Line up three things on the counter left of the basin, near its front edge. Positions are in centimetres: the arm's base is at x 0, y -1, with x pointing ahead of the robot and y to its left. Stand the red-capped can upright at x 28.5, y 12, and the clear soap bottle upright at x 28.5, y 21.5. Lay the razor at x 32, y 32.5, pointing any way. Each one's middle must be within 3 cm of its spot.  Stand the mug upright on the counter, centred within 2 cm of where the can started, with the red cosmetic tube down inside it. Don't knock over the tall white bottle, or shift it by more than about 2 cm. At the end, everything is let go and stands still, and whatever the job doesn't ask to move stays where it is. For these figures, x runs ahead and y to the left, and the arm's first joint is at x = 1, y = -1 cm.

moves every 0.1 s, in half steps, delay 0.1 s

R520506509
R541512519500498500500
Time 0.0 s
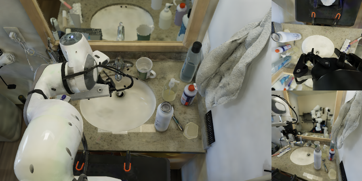C563 R461720357512599492401512492088e458616249

R575520536498488501500
R606528552496478501500
R628534564489462501500
R639538571485450500500
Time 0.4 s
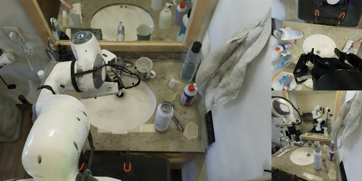C563 R472723361512599491402510483088e460616255

R640540575482440499500
R637540577480434499500
R635540578480430497485
R635540578481430495485
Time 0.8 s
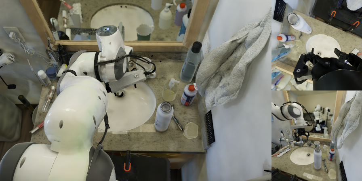C563 R492729370515598487412507453086e463616270

R635538576481430493474
R637538577481430493483
R638536575482430491479
R638536575482430489486
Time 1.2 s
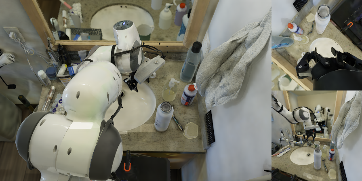C563 R510734379523596484433504426057e466619285

R636536572485436488494
R632536571487442488500
R623534567490456491500
R614530562493466494500
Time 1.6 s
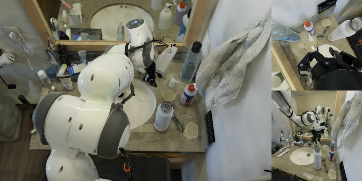C563 R528739388532594485458500409051e470624297

R596526552497478495500
R584524544499486496500
R556516531499490496500
R533508523499494498500
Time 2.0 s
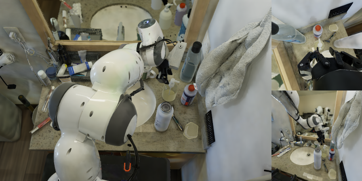C563 R540743393534593486465499406051e473628304

R519502515
R512498511
R511496507
R509496504
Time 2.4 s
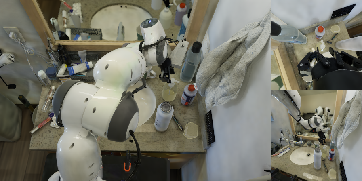C563 R541744395535593487466499406051e474630306

R508498502
R506500500
R504500499
hold
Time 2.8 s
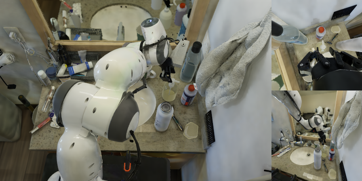C563 R542744395535593487467499406051e474630307

hold
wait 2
R502512494500494500500
R507524487500488500500
R512540487502482501500
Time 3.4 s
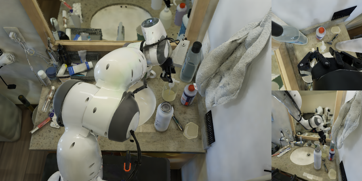C563 R543744395536592487469499405051e475630307

R514552485502480501500
R514554485502484501500
R512552487502490501500
R509542490
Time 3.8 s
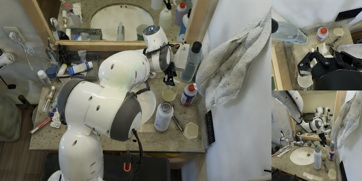C563 R546751394537592490476499403051e476632308

R506534493
R502520494
R499510496
R497504495
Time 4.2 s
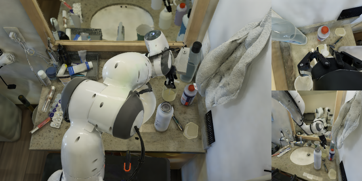C563 R547756393537592490477499403051e477633310

R497500495
R497498495502500501460
R497498495502500501460
R497498495502500501460
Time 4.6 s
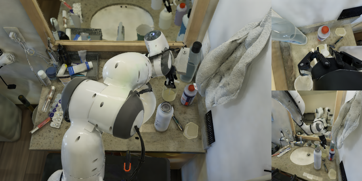C563 R547756394537592491478499403039e478633310

R497498495502500501462
R498496493502500501471
R498494493500500500480
R498478493500500500482
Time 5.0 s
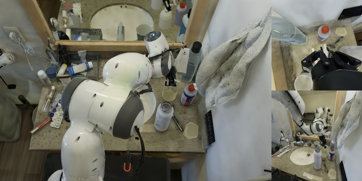C563 R547756393537593491478500403019e477633309

R497462495500500500482
R497438497500500500482
R497422495
R496436493
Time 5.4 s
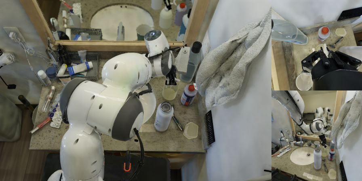C563 R548751394537592493478501402019e477631307

R494456492
R491478494
R491492494495502503490
R491498494495502503490
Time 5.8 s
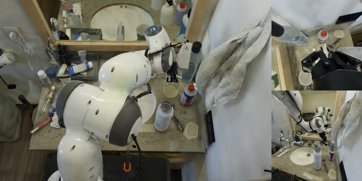C563 R548746393538592493478501402019e476629304

R490496497
R491496502
R495494505
R498494506
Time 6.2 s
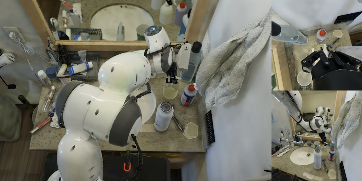C563 R547746392537593491478499403019e476629304

R501496504
R501498504
hold
hold
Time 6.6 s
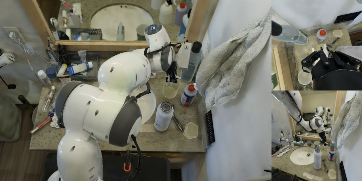C563 R546745393537593491478500403018e475628304

hold
R487490495
R472480489
R439474474
R410470458
R375474439
R357476424
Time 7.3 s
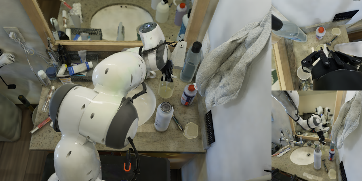C563 R536742391535593491478498402018e472626299

R345480412
R342482408
R345486406
R348486407503502495490
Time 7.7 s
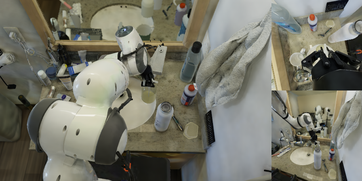C563 R512740381534593490478497402018e466620287

R352488408505502495490
R354488411505502495490
R353490413505502495490
R353490414505502495490
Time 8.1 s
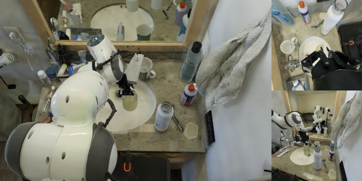C563 R489739370535593489479497402018e461616275

R350490416505502497490
R352490418507504498490
R353490421507504498490
R355492421507504498490
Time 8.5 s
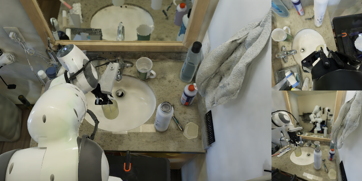C563 R464739359536593490479497402018e458615265

R355492423506504500490
R356494426506504500490
R357496428506504500490
R359500431505504497490
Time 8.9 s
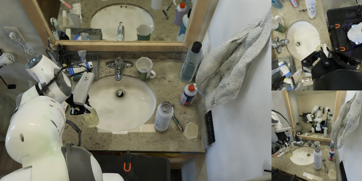C563 R441738348536593490480497402018e456615259

R364506436505506497490
R369510441505506497490
R380516453504506499490
R388524461502506499490
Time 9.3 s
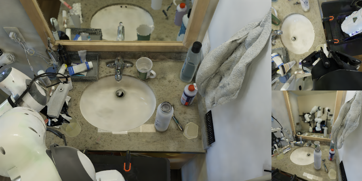C563 R420739336536593492480499402018e454616258

R406536472502506499490
R421548479501506498490
R444560492500506500490
R462568503501506502490
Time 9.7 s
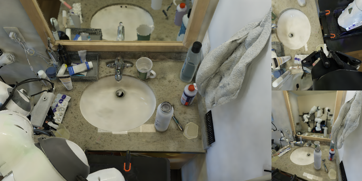C563 R409744330538592491480499402018e451616262

R476566512501506502490
R486560515504504501490
R491546518506504500490
R493534521506502500490
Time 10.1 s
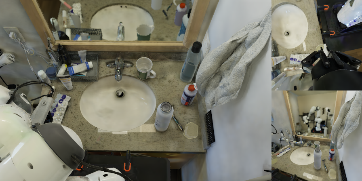C563 R406752329537592489478497402018e448616268

R494524521508502500490
R494520521508502500490
R494514521508502500490
R497512520508502500490
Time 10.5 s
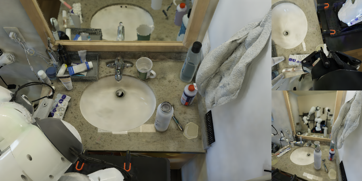C563 R406754329537592488478497402018e447617271

R497510520508502500490
R496510522508502500490
R496510522508500502490
R496510522508500502490
R498510516506502502490
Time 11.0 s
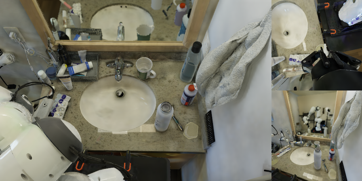C563 R406754330536593490478498402018e447617272

R499508510
R500504506
hold
hold
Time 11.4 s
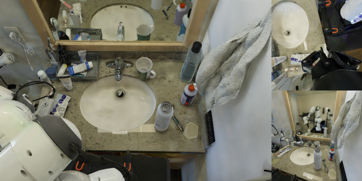C563 R406755332536593491477500403018e447617273

hold
hold
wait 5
R502498499501500498524
R501496498501500498524
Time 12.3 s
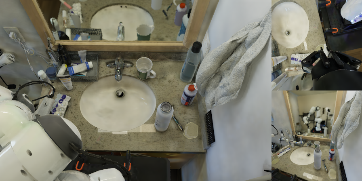C563 R405755332536593491477500403018e447617273

R501496498501500498524
R502496499500500500516
R496476499498500499507
R489456501
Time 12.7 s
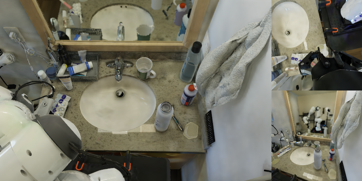C563 R405755332536593492477500403043e447617272

R476426504500494500500
R464406503499488502500
R455410499498480501500
R452420494497476503500
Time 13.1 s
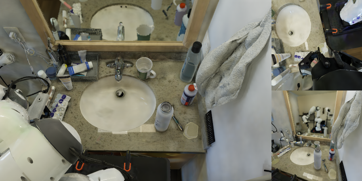C563 R402744335538592495481502402043e447616269

R449460491495470503500
R449496489493468504500
R442536491493458502500
R435564498493448502500
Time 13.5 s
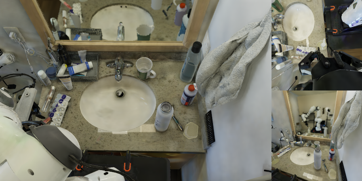C563 R395739335538593500495502400043e447616268

R416590505493436504493
R405608507493428504493
R399616507491422504493
R395620506491422504500
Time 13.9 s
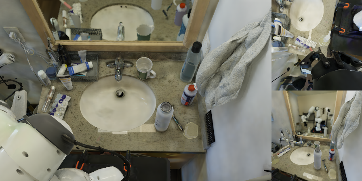C563 R384750336535593513528503404035e442618276

R398616505491426504500
R400610503491430504500
R406604503491444502500
R413598502491456502500
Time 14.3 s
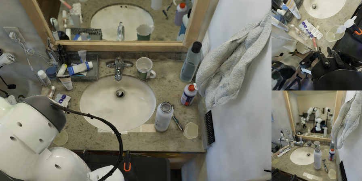C563 R372765337528593523559502419034e435624288

R427588504491470502500
R439582505492480500500
R460560504494488500500
R472542503496494501500
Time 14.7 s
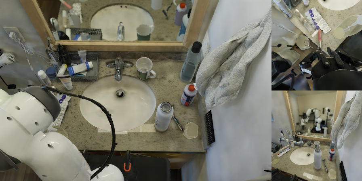C563 R363774338526594524568500427034e429629297

R484528500
R490518499
R495516497
R495516495
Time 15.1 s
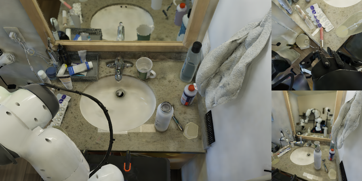C563 R362776339525594524568500427034e427632299

R497516495
R497512495
R499508498
hold
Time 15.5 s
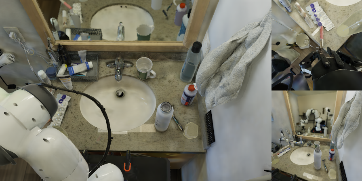C563 R361778338525594524569500428034e426632299

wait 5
R505510503
R510524509
R515542512
R519556515498504499500
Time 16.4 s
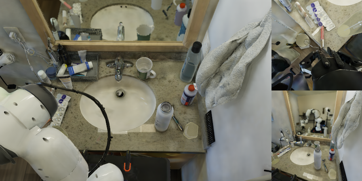C563 R362779339525594524570500428034e425634301

R517560513
R512558509
R504546507
R501534504
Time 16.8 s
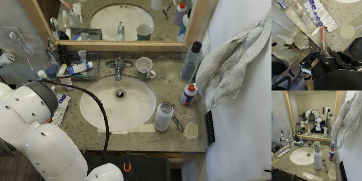C563 R365787341526594523569498428034e424637305

R499524504
R499516504
R499512502
R499512502
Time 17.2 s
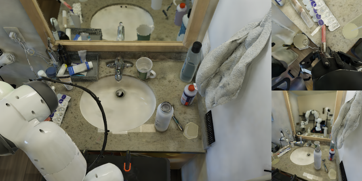C563 R366790342526594522569498428034e422639306

R499510502501502502488
R501512502501502502488
R503514503501504502490
R504514501
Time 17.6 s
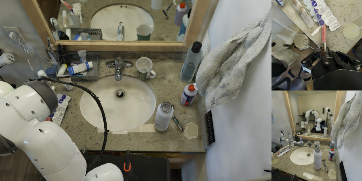C563 R365790342525594523570499428022e422639307

R506514500
R504514499
R504514499
R504512499
R504512499
R504512499
R503506497
R501500496
R502500494500502500479
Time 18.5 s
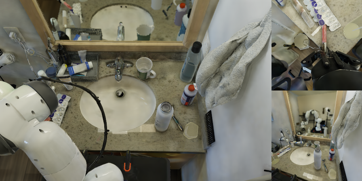C563 R365790342525594523569499428021e422639307

R500500494500502500479
R502502494500502500483
R502502494500504500484
R501502496500504500484
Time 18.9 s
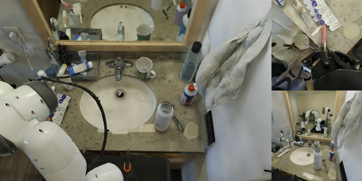C563 R365790342525594523569500428017e422639306

R503504497500504500484
R503494495
R503482495
R506458491
R507434489
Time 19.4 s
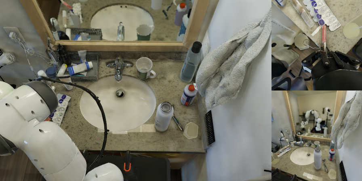C563 R365790342525594523569500427017e423638306

R507418487
R516410488
R523426490
R529452491
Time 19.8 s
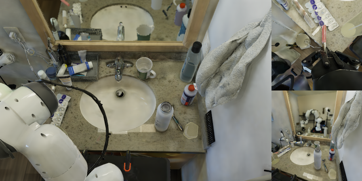C563 R362782341523594523568502427017e424635303

R531474492
R529488493
R500500500500500500490
R500500500
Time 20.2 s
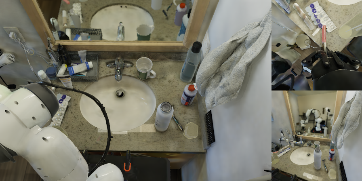C563 R364780341524594524568501427017e426633301

hold
hold
hold
hold
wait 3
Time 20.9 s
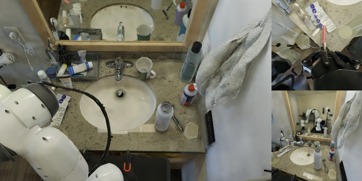C563 R364780341524594524568502427017e426633301

hold
hold
hold
hold
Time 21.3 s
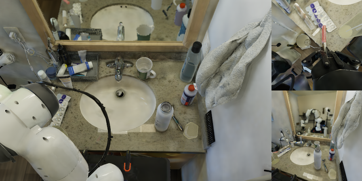C563 R363780341523594524568502427017e426633301

hold
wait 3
R513482505
R526466513
R558450531498504501490
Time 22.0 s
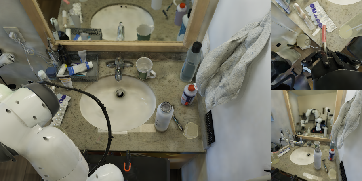C563 R364780342523594524568502426017e428632301

R587434545495508503490
R621426558492516506490
R642422566491522512490
R648424565487532517490
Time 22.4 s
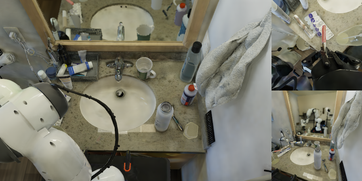C563 R377773351522596519562501421017e435628298

R649428561486538521490
R640434557487542526490
R631440554489546528490
R623444552491548529490
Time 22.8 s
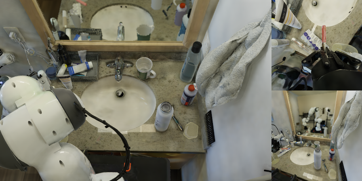C563 R398766362514599507542500409017e446622293

R617446551492548531490
R613446552494548531490
R610446553495548534490
R610446555500548533490
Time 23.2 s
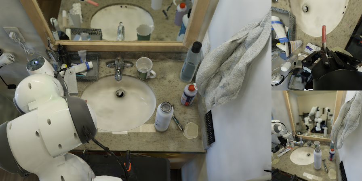C563 R416760371500600500516500401017e452620288

R610448555500548533490
R608448555502548533490
R603446558503548536490
R600444559505548536490
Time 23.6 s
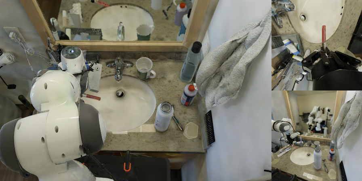C563 R434755381484599503489501401017e457619286

R598442562507548537490
R598442562509548535490
R595440564511546536490
R593440565513546536490
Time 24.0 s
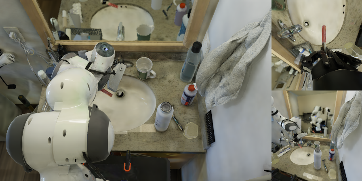C563 R452749390471595514462502408017e461619286

R592442567516546535490
R594444570518546536490
R595448574520546534490
R598450577523544533490
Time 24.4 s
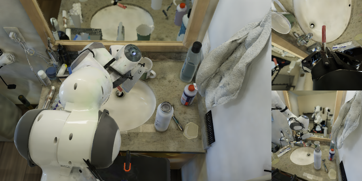C563 R468742399463588531438501422017e465619286

R603452582525544531490
R611452589524540527490
R618454595525538523490
R620456597522530518490
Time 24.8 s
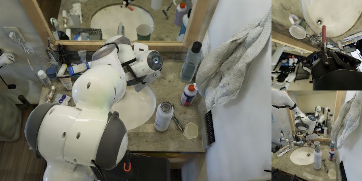C563 R487736409463579549420500440017e469620289

R616460596521524516490
R603468591517514513490
R592476586514508510490
R570490572511502507490
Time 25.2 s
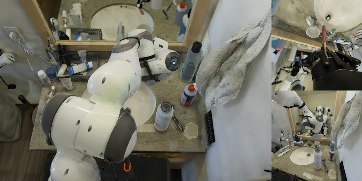C563 R505732419467574558413500450017e474624295

R552502563509498506490
R525504546507496506490
R507500535507494504490
R497492526507494504490
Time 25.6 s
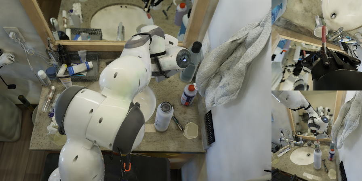C563 R512734424467573559412499452017e478627300

R493486521507494504490
R490484516507494504490
R490484514507494504490
R493488513506496502490
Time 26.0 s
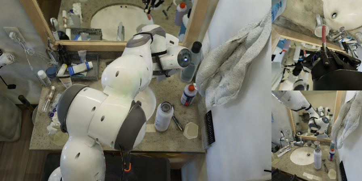C563 R512733425466572560413499451017e479628301

R496494507
R497498505
R495502503
R498502501
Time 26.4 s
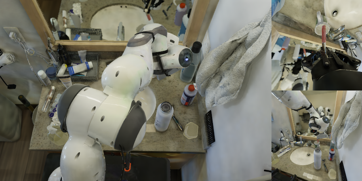C563 R511732426465571561413500450017e479628301

hold
hold
hold
hold
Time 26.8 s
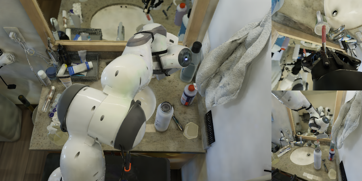C563 R511732427465571561414500450017e478628302

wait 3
R494496509
R487494517
R475508535
R467524549
R465548555
R467566556
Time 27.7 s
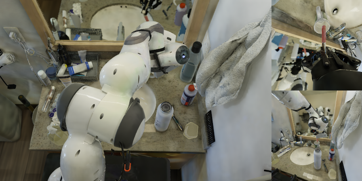C563 R507733431464571561414500448017e478630304

R481586541
R493598527
R507600512
R514600504
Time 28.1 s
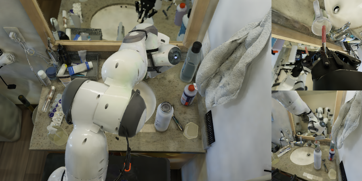C563 R503746435464571560414499449017e479635311

R514586502
R512574501
R512556503
R510542503
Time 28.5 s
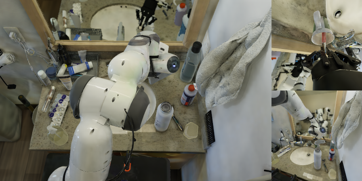C563 R504759434464572560414499449017e482640316

R507528504
R507516506
R505508505
R505502505
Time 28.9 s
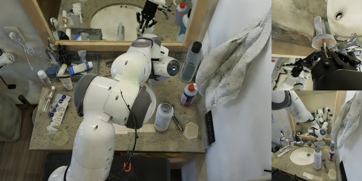C563 R505763434464571560414499449017e483642318

R503500503
R503500503
R504500501
hold
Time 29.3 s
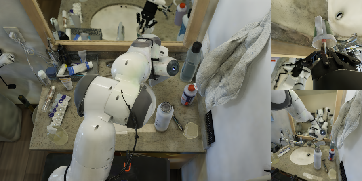C563 R505763434464571561414500450017e484642318

hold
hold
hold
hold
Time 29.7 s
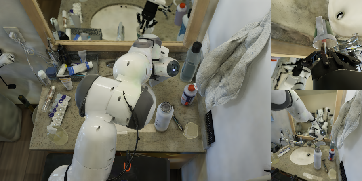C563 R505763434465571561413500450017e484643318

hold
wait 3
R501498498499500502516
R501496498499500502516
R501496498499500502516
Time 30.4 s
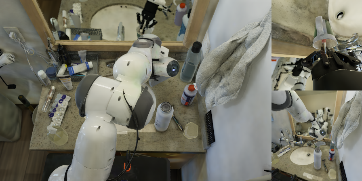C563 R505763434465571561413500450024e484643318

R501498498499500502508
R508480484
R516464469
R528440449498500499500
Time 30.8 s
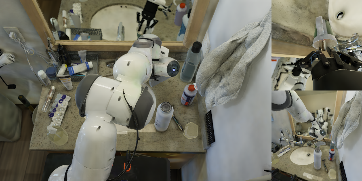C563 R506762434465571561413500451033e484641316

R533420428496498499500
R535414414485492494500
R536416408475490492500
R535430412464490487500
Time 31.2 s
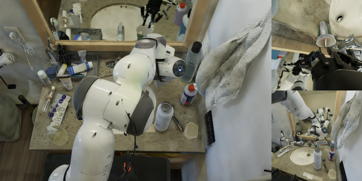C563 R514753427468574558414502449033e483636311

R534446418457488481500
R531464427454488478500
R531478436453488475500
R537486444453490473507
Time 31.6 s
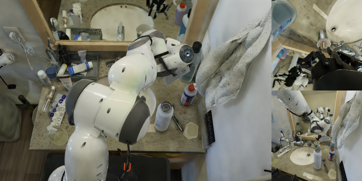C563 R521747417474588540418502443033e481632306

R548492450454490472507
R555496454452490469520
R560498458452490469515
R563504463453492467528
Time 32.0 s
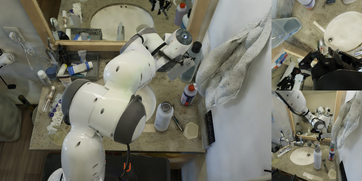C563 R527745410485597519423501437051e478632307

R569510466453492465519
R570512469454492463530
R572512469454492461524
R574510470457492460519
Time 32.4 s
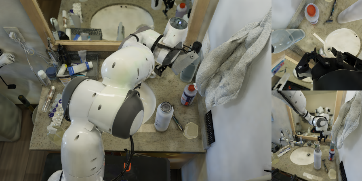C563 R536747405501600499427499432077e477635312

R576506470457492458511
R576504468458492456500
R576502468458492456500
R576500468460492457500
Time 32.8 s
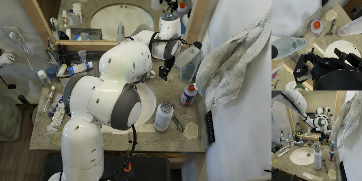C563 R545749400519596480432499427088e476639317

R578498469463494458500
R580498469469496461500
R581498467474496464500
R573506467480500472500
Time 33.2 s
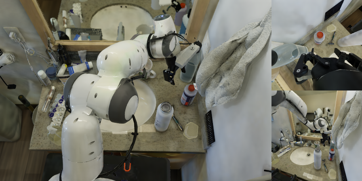C563 R554751395535588468436498423088e474644322

R564514469485502478500
R544508482492502482500
R531500493496502484500
R520492503499502487500
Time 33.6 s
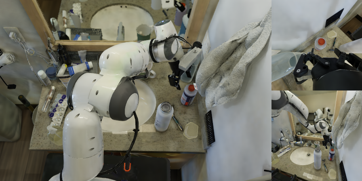C563 R560755390540584463436496423088e475646324

R517486505499502487500
R517484506499502487500
R515484504499502489500
R512488503500502492500
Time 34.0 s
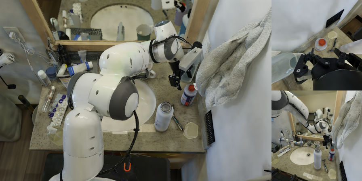C563 R561754391542583463436498423088e475647325

R508494502500502494500
R504498499
hold
hold
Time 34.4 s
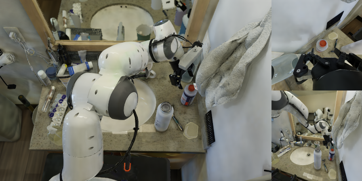C563 R562753391544582463435500424088e474647325

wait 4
R508516492
R517532484
R529554475
R537570468
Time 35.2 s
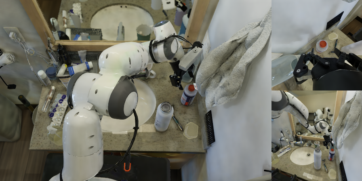C563 R564755390544581462435499424088e475649326

R539572469
R535568470
R526552478
R519540484
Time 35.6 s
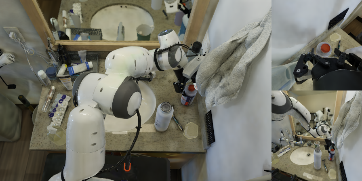C563 R570765385544581461435499424088e477652328

R508524492
R503514497
R499506498
R499504498
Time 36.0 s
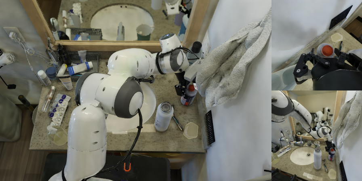C563 R571767384544581461435499424088e478653329

R499504498503498503460
R498502499503498503460
R497502497503498503460
R497502497501498502460
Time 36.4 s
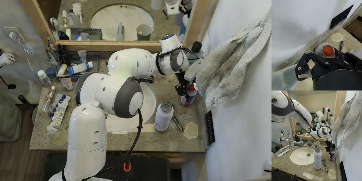C563 R571768385544581462435499424067e478653329

R495500497501498502460
R492500498501500502460
R487490501501500502460
R480480505
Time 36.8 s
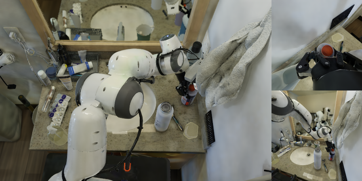C563 R571768384544581463436500423066e478653328

R470464513
R462448519
R462436519
R459428514
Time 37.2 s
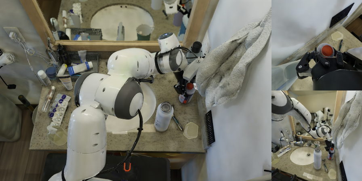C563 R567765387544583465437500422066e478651327

R469440507
R480456499496504499490
R489472493495504497490
R496480491495504497490
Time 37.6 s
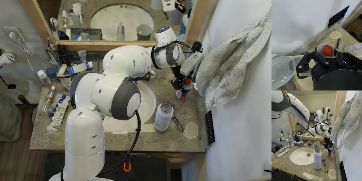C563 R564760389543583465437500422066e476648325

R496482491495504497490
R498482493495504497490
R497482497
R500484500
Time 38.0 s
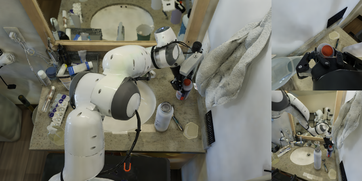C563 R563759388543582463436499423066e476648325

R503486503
R505492503
R506498502
R504502501
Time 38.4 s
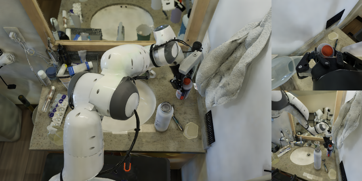C563 R563757388544582462436499424066e475647325

R504504501
R501504502
R501504502
R501504502
R501504502
R501504502
R501504502
R501504502
R501504502
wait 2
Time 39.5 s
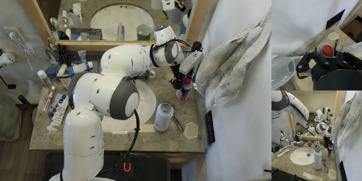C563 R563758388544581462436499424066e475648325

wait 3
R486488496
R473476491
R442468483502504501490
R414462472502508501490
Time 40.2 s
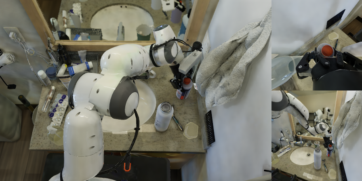C563 R562757389544581462436499423066e473647325

R375462455501516502490
R350466441501524502490
R336474431501534502490
R329480425503542503490
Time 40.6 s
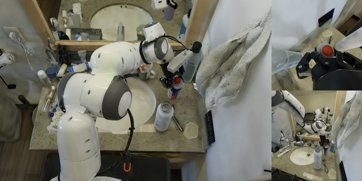C563 R545753385542580457429500430066e468642322

R330488421503550503490
R335490420505556505490
R340490417505560505490
R344490416505562505490
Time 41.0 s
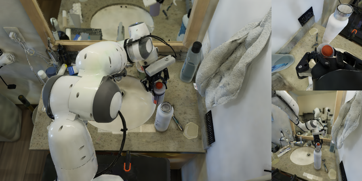C563 R523752377530580448413500450066e462636317

R347488413505562503490
R347488411505562503490
R345486411505562503490
R344486408503562503490
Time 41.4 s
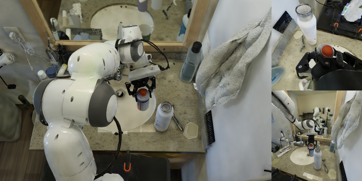C563 R503752367514581442402501478066e460632311

R344484410503562503490
R344484410503564503490
R343484412503564503490
R343482412503564503490
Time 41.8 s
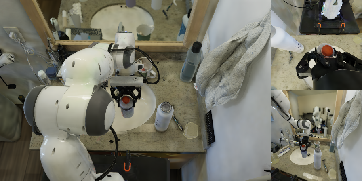C563 R482752357496581441400502508066e459626303

R343484414505564503490
R344486416506564502490
R343490418508562502490
R343494418508560500490
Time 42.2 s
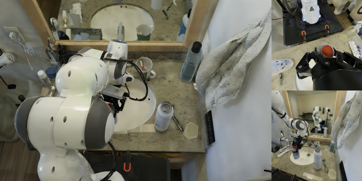C563 R461751347479580444407502537066e460621293

R347498421508552500490
R351502422506546500490
R366508428506538502490
R378514436506530502490
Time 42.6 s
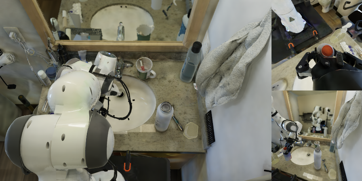C563 R439753338468581450417501556066e460618283

R402526446506524500490
R421534455504518499490
R448544468504514499490
R468552479504512501490
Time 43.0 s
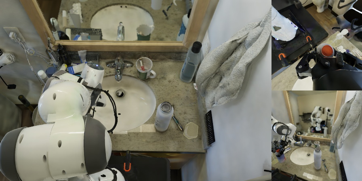C563 R427758331465581454421501561066e459617280

R484552490502510501490
R491550494502508501490
R495540497
R493530496
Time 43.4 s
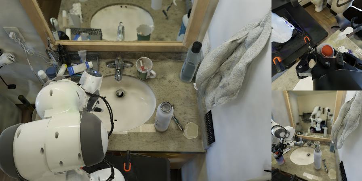C563 R426764330464582455423501563066e457618283

R492522498
R492516498
R492510500
R492506500
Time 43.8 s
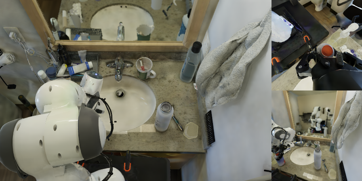C563 R426767330464582455423502563066e456619285

R490504499
R490504499
R490504499
R494504498
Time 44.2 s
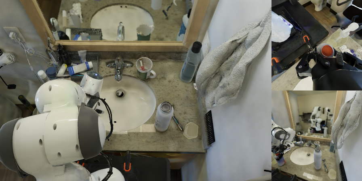C563 R425767330463582455423501564066e455619286

R497502495
R501502496
R501500496
hold
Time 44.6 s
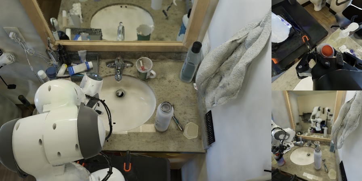C563 R425768330463582456424500564066e455619286

hold
hold
hold
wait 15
R500498500500498500522
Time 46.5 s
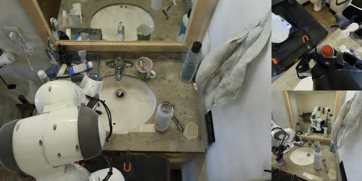C563 R425767330463582456424500565066e455619285

R500496500500498500522
R500498500500498500522
R502498499498500499515
R511482507498500499507
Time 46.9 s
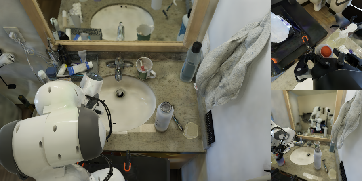C563 R424766331463582457424499565088e456618284

R521466516
R543438534498496499500
R561416551
R589414564498490499500
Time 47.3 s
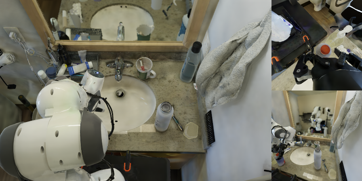C563 R428760334462582457422498563088e458618281

R608422569500486500500
R633452569499474502500
R650478568501464504500
R659504564500456506500
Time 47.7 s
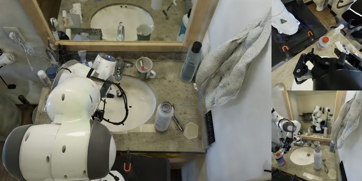C563 R444748343464583457417493556088e462617280

R663526563498450506500
R665540563497446505492
R665546565496442507492
R665546565494440507477
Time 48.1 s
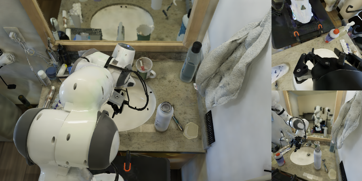C563 R467749351471583453407487535080e463620290

R667546566494440509484
R669544566492442508470
R669544566492442508480
R671544567489442510468
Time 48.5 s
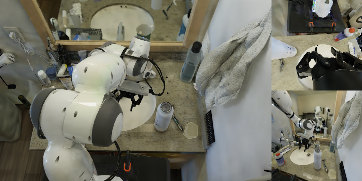C563 R490752359480583448402481508058e466627304

R669544566487440509474
R669546566487440509479
R667548566487440509488
R666556561485444509500
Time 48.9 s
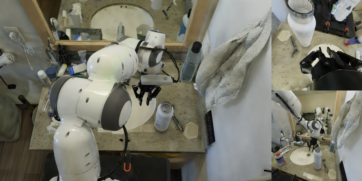C563 R514755366490582443405476482028e471637316

R667562558486446507500
R658574545486454507500
R646584534486460505500
R619594512487470503500
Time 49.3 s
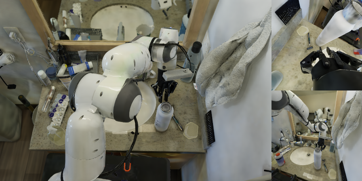C563 R537761371499580440412471463028e478648325

R596598498487476501500
R563594489490482499500
R540588488494486498500
R522566495495488497500
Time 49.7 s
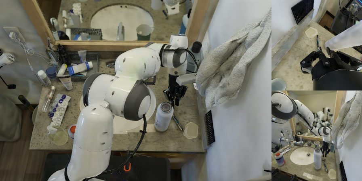C563 R548772368501578437415468459028e484657329

R512546503497490497500
R506532508497490497500
R506526510497490497500
R506526510497490495500
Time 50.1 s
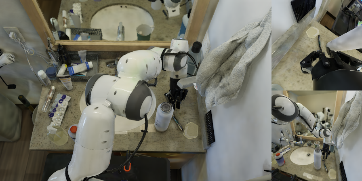C563 R549774367501577437415468458028e485659330

R506526510497490495500
R504524509499492498500
R503520505499494498500
R503512503
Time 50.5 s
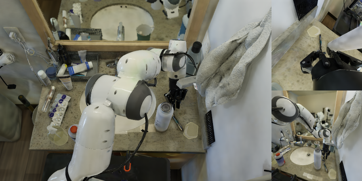C563 R549777368505577437416468455028e485660330

R503502503
R503496503
R502494501
R502494499
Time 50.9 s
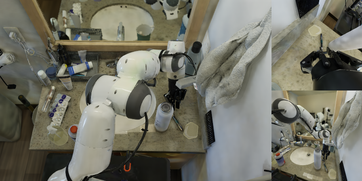C563 R549778369506577437417469454028e485661331

R501496496
R499496496
R499496496
R497498497
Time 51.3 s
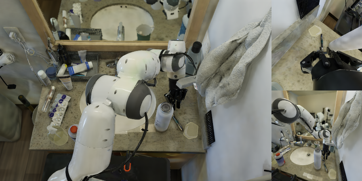C563 R550778368506577437416469455028e485661331

R497498497
R495498497
R495498497
R497498497
R497498497
R497498495
R497498497
R497498497
R497498497
R496498499
R496498499
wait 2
R501508490
R504518476500502500500
R505534466
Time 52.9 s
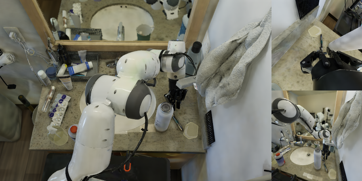C563 R550778367506576436416468455028e485661331

R506548462502504501500
R507552467
R508552471
R507544479
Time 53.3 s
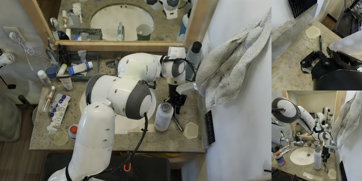C563 R549783360504575434416467456028e485661331

R510538486
R510530494
R510524501505502497500
R510520503505502497500
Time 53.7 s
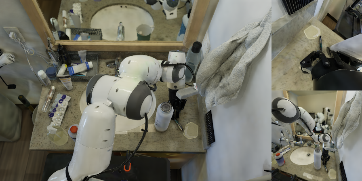C563 R549786358504575434416466457028e485661331

R511520505505502497500
R512520503505502497500
R512520501505502497500
R512522501505502497500
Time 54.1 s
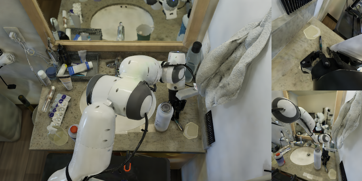C563 R549787357504575434416466457028e485661331

R512522501505502497500
R512522501505502497500
R512522501505500495500
R512522503505500495500
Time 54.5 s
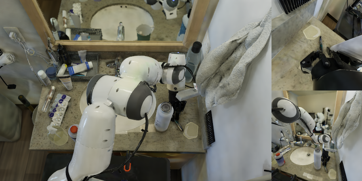C563 R549788356504575434416466457028e485661331

R512520503505500497500
R512518503
R514518504
R514520504503502497495
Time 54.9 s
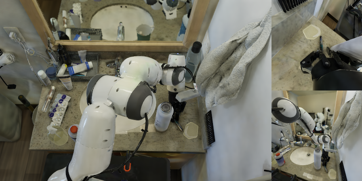C563 R549788356504576435417466456028e485661331

R512522503503502497495
R514522502505502497492
R514522502505502495500
R514522504505502495479
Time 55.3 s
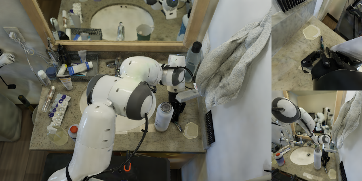C563 R549789355504576435416466457018e486661331

R511522505503502497482
R511522505503502497485
R511520505503502497489
R511520505503502497490
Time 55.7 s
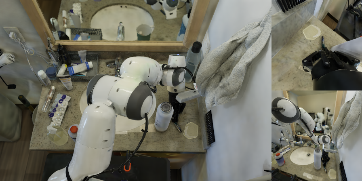C563 R549789355504576435416466457011e486661331

R511522505503502497490
R507510512
R503494519
R495470534
R488446546
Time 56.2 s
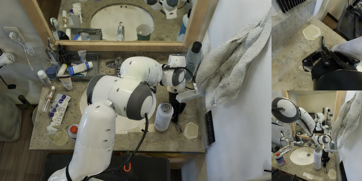C563 R550789356504576435416467457011e485660330

R481432549
R476422545
R479438532
R485460517
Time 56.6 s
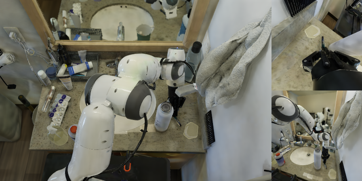C563 R548781362505577436416468456011e484659330

R491482504
R493494496
R500500500500500500490
hold
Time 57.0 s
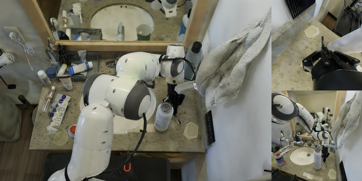C563 R547780362504577436416468456011e484657329

hold
hold
hold
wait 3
R501498502
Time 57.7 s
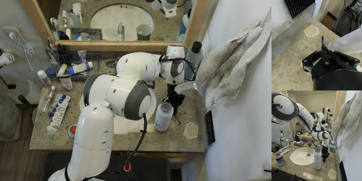C563 R547780362504577436416468456011e484657329

R503496503
R501496502
hold
hold
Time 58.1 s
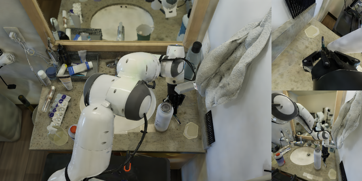C563 R547780363505577437416469456011e484657329

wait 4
R496488514
R496474530
R487454557
R478436577
R459432587
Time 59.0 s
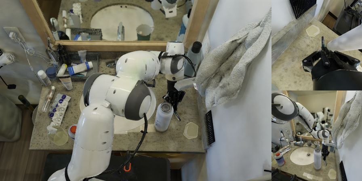C563 R547775369505578438416470455011e484657329

R446436589
R418452576
R397468562
R365482542495502503490
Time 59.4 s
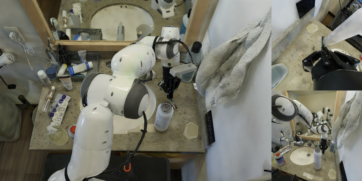C563 R538765381506578438416471454011e481657330

R343488524495504503490
R327488505495506503490
R320486486495508503490
R315486471497510503490
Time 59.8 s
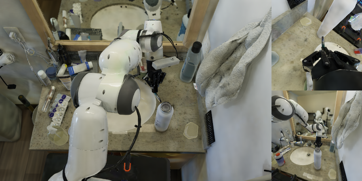C563 R516764386506578437416471455011e473655330

R317486463497514503490
R318488459497516503490
R321490458499516504490
R323494458499518504490
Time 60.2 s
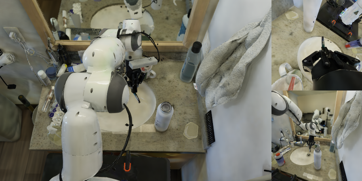C563 R490762384503577436413470460011e465648327

R324496461499518504490
R326498463499518502490
R327500466501518502490
R329502468501518502490
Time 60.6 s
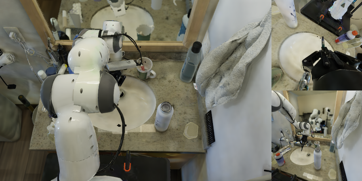C563 R464760380498577436411470466011e458643324

R329502468501518502490
R330502469499518502490
R330502469499518502490
R330504469499518502490
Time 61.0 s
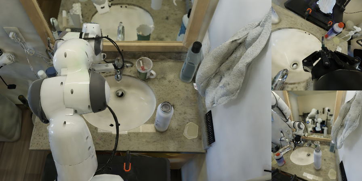C563 R438760377494577436409470472011e452641321

R330506469499520502490
R333508465499518502490
R334508461499518502490
R338512454499516502490
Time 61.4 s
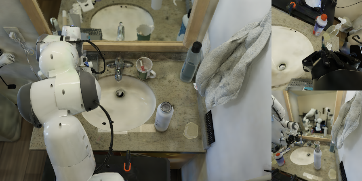C563 R412760373489577437407470479011e446640320

R340514446499514502490
R349520428498512501490
R357524414498510501490
R381534399498508501490
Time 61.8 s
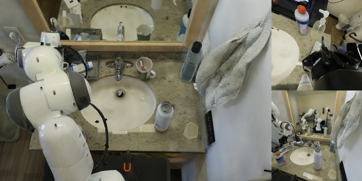C563 R388762364487577438406470482011e440640318

R402540390498508501490
R435550392498508501490
R458558398499508502490
R482570417499506502490
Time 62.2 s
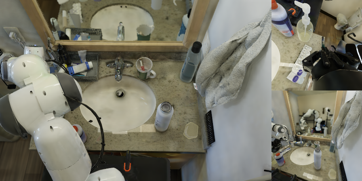C563 R374768349486577438406469483011e435639315

R498578435499506502490
R505578458498506501490
R502580478497506503490
R498572491497504503490
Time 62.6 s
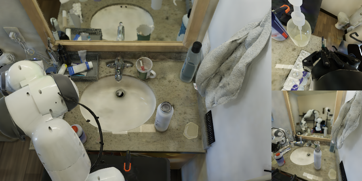C563 R375778341487578439406471484011e434640315

R495566497497504505490
R492552498497502505490
R492542500
R491532502
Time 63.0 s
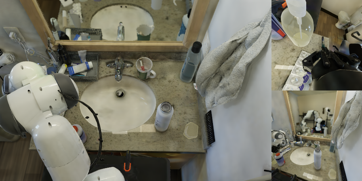C563 R376784340486578438406471484011e433643317

R489528503
R488524505
R488522505
R489520503
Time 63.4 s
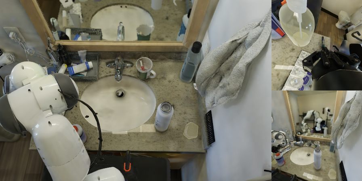C563 R376785340486578438406471484011e432644318

R489520503
R489520503
R493520502
R497516503
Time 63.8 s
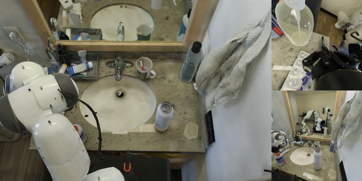C563 R374787340484577438406469485011e432645319

R499510504
hold
R499496502
R502494499
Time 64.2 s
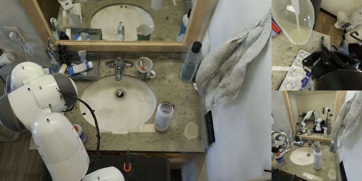C563 R374789341484576438406468485011e431646320

R503494497
R505494497
R505494497
R505494497
R503494497
R503494497
R503494497
R503494497
R503494495
R503494495
R503496495
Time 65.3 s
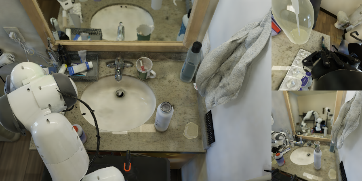C563 R374788341484577438406469485011e431646319

R503498497
hold
hold
hold
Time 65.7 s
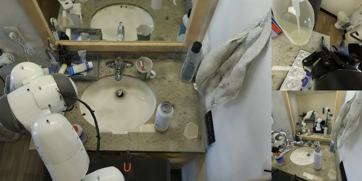C563 R374788340484577438406469485011e431645319

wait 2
R499494502500500500518
R499488502500500500518
R499490502500500500517
R499492502500502500508
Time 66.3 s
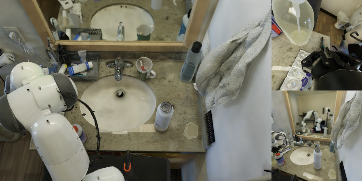C563 R374787340484576437406468485028e431645319

R502474509
R506454516
R525432531501500498500
R544418546
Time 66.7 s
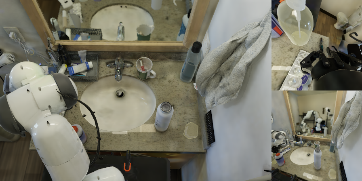C563 R375782342484576437406468485028e433643317

R581410564503492495500
R610410576506484493500
R633414586508472492500
R642420588511462490500
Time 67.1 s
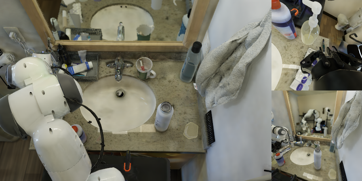C563 R388768351489577438407470480028e438637313

R646432591513452491500
R646440591513446489500
R645450593515442489500
R645456595515440489500
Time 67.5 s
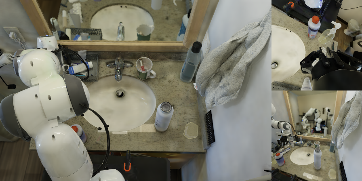C563 R411757363507581442413477457028e443634311

R648464598515440489500
R650468599517440490500
R652474599517440492505
R652480601518440494505
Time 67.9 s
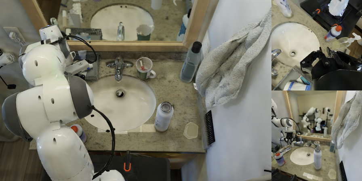C563 R434751376527584453428485432028e446632310

R651488605520438495507
R651496605521438497500
R650506601521438497500
R648514598521438499500
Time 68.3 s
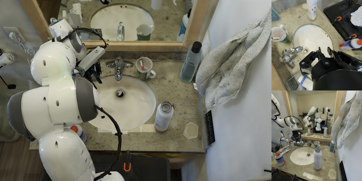C563 R458749390541587470450494414035e450630309

R648522598520440501500
R648528598520442501500
R641534594516450502500
R632538590514458502500
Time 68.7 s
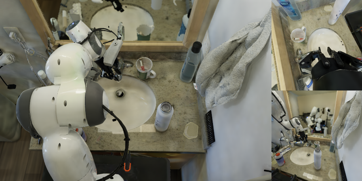C563 R482751403546588490473503404035e456630309

R612542585510468501500
R596548583506474500500
R573550577504480499500
R557550575504484499500
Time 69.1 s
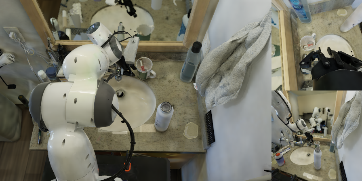C563 R499754410545589497483506402035e461632312

R533540562502488499500
R516530552502488499500
R504522542502490499500
R497518536504490499500
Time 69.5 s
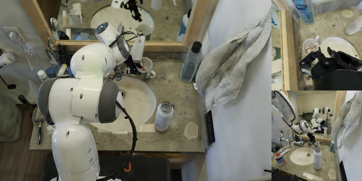C563 R504758413545589498484506401035e463635315

R497516534504490499500
R498516532502490499500
R497516526502492499500
R499514520
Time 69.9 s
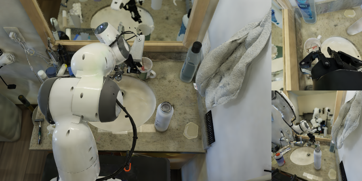C563 R503758416546589500487507401035e463636316

R497508512
R498502506
hold
R501496498
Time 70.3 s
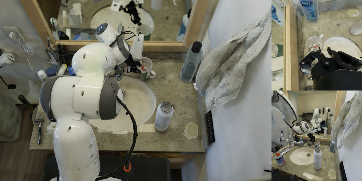C563 R503760418546589501489507401035e463638318

R501496496
R500496494
R500496494
R500496494
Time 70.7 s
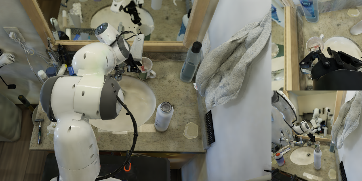C563 R503760418546589502489508401035e463637318

R500496494
R500496494
R497496495
R497496495
R498496493
R500498494
R500498494
R500500494
R501500496
hold
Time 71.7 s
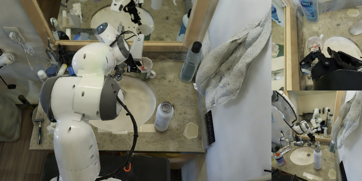C563 R503759418546589501489507401035e463637318

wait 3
R509514498
R517526496
R526542496
R529554501
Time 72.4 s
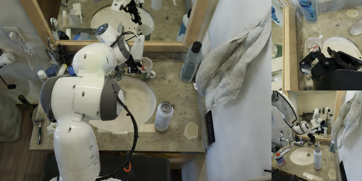C563 R505761416546589500489506401035e464637318

R529560508
R526560513
R521552516
R518544517
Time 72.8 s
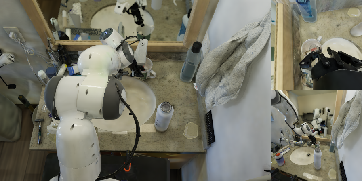C563 R508767415546589500489506401035e465639320

R513532520
R510522519
R507518520
R507516520
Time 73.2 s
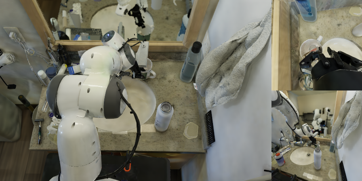C563 R509769414545589500489506401035e466640321

R507514520502502499465
R507514520502502499465
R506512518502502499468
R503512513501502498478
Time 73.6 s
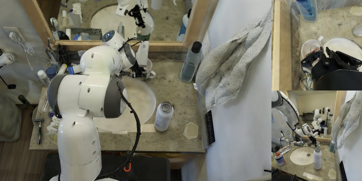C563 R509770416546589501489507401014e466641321

R500508506501500498486
R498500501500500500492
R498484501500500500492
R498466501500500500492
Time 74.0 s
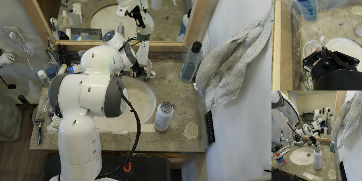C563 R510770417546589501488507401008e466641322

R498444501
R498422499
R499424498
R496434491
R493452488
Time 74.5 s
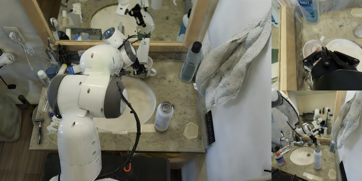C563 R511764419547588503488509401008e466640321

R491466485
R489472485
R489474485
R489474487
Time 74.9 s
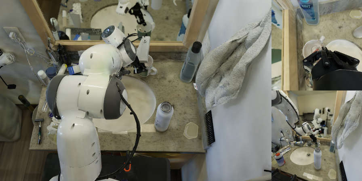C563 R510763418547588502488508401008e466639319

R492480490
R496488491
R500496492
R501504496
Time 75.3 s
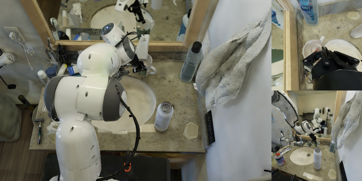C563 R509759417546589501489507401008e466637318

R501506498
R499506502
R500504506
R500502506
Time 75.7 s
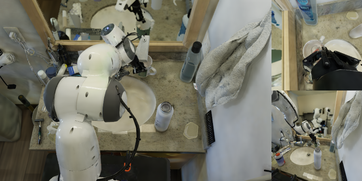C563 R509760416546589501489507401008e466637317

R500502506
R500502506
R500502506
R500502506
R500502506
R500502506
R500502506
R500502506
R503502505
R503502505
R501502504
R501504502
R501504502
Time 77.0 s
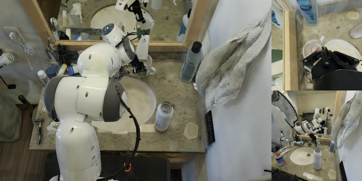C563 R509760417546589501489507401008e466637317

hold
hold
hold
hold
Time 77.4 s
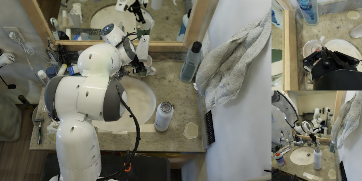C563 R510760417546589501489507401008e466637318

hold
R510484492500502500492
R518472486500504500492
R540464471500512500492
R560458453498520499492
R579458436498536499492
R588462422496548499492
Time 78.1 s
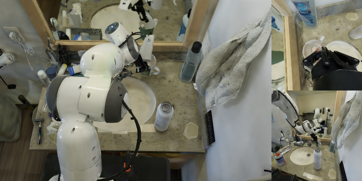C563 R517757414545589498481508402008e468637317

R590468416496558499492
R589472418496564499492
R588476422498568499492
R588478424498568499492
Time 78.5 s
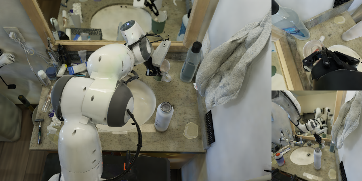C563 R532754403543589485452508413008e472636315

R587484427496568499492
R588490432496568499492
R582498439496564499492
R578502446496558499492
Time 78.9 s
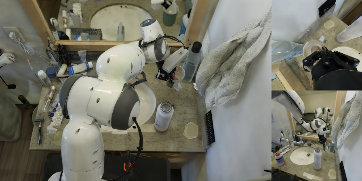C563 R546752393535589472425508434008e476638316

R571512450494550498492
R566520453494542498492
R551536462494532498492
R539550469494524498492
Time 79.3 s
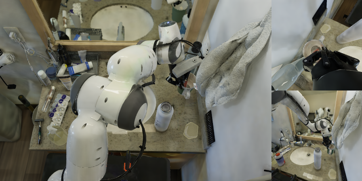C563 R557755386528589465413509452008e481642318

R520558480494516500492
R509562490496510501492
R502552499
R499544502
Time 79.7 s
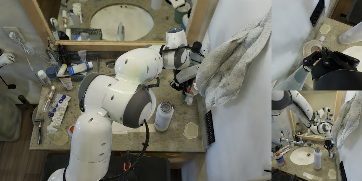C563 R560764383525589462410507458008e484646321

R499530502
R499520502
R500512500
R500508500
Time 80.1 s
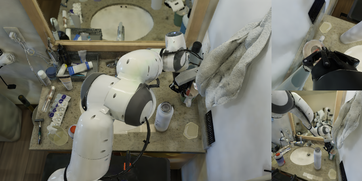C563 R560768383525589461410507458008e485649323

R500508500
R499508498
R499506498
R499504498
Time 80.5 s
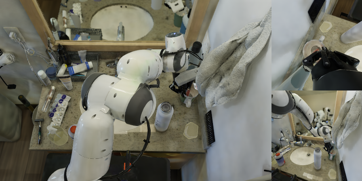C563 R560770383525589461410507458008e485649324

hold
hold
hold
R498498499498500499520
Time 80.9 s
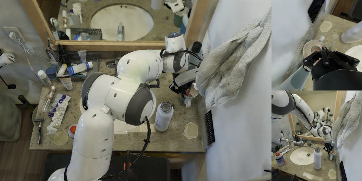C563 R560770383525589461409507458008e485650324

R498496499498500499520
R499496498498500499520
R497500495498500499511
R490482499
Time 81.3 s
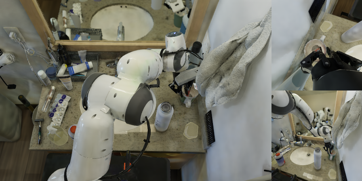C563 R560769384525589462409508458029e485650324

R484464506
R460438512
R436420515
R412424514
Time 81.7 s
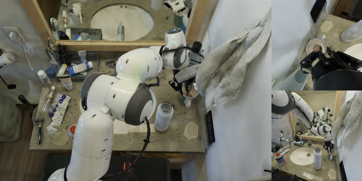C563 R559763387526589463409509459029e483648323

R396434510
R402462502
R412484490
R439500480
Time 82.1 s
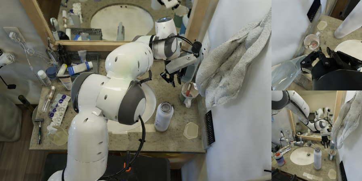C563 R547755393526589463410509458029e479644322

R461504474495500503500
R478502472
R484500473
R484498475
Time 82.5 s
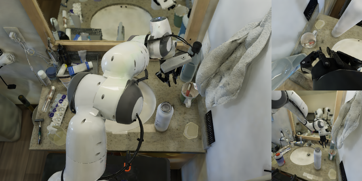C563 R544756392526589462410509458029e477643321

R486498476
R487498478
R489496485
R492496492
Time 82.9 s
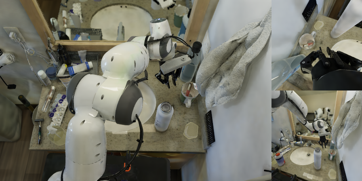C563 R543756389525589461409507458029e477642320

R494498498
hold
hold
R506502502
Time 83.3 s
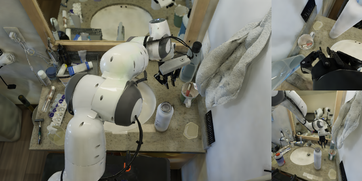C563 R541755389525589461409507458029e477641319

R506502502
R506502502
R506502502
R506502502
R503502503
R503502503
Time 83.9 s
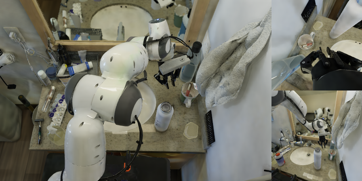C563 R542755389525589461410507458029e477641319

R503502503
R503502503
R503502503
R503502503
R503502503
R503502503
R503502503
R503500503
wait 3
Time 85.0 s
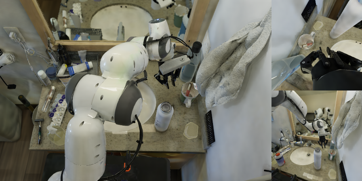C563 R542755389525589461410508458029e477642320

hold
hold
hold
hold
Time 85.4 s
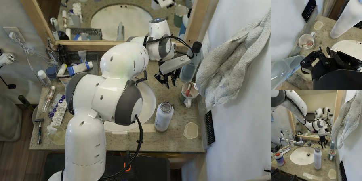C563 R542755389525589461410508458029e477642320

hold
hold
hold
hold
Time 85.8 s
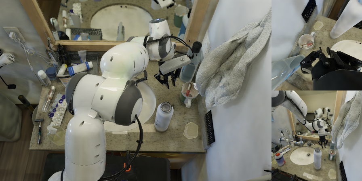C563 R542755389525589461410508458029e477642320

hold
hold
hold
hold
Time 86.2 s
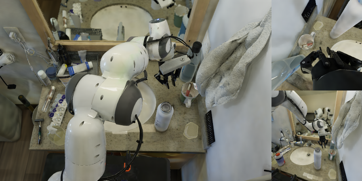C563 R542755389525589461410508458029e477642320

done
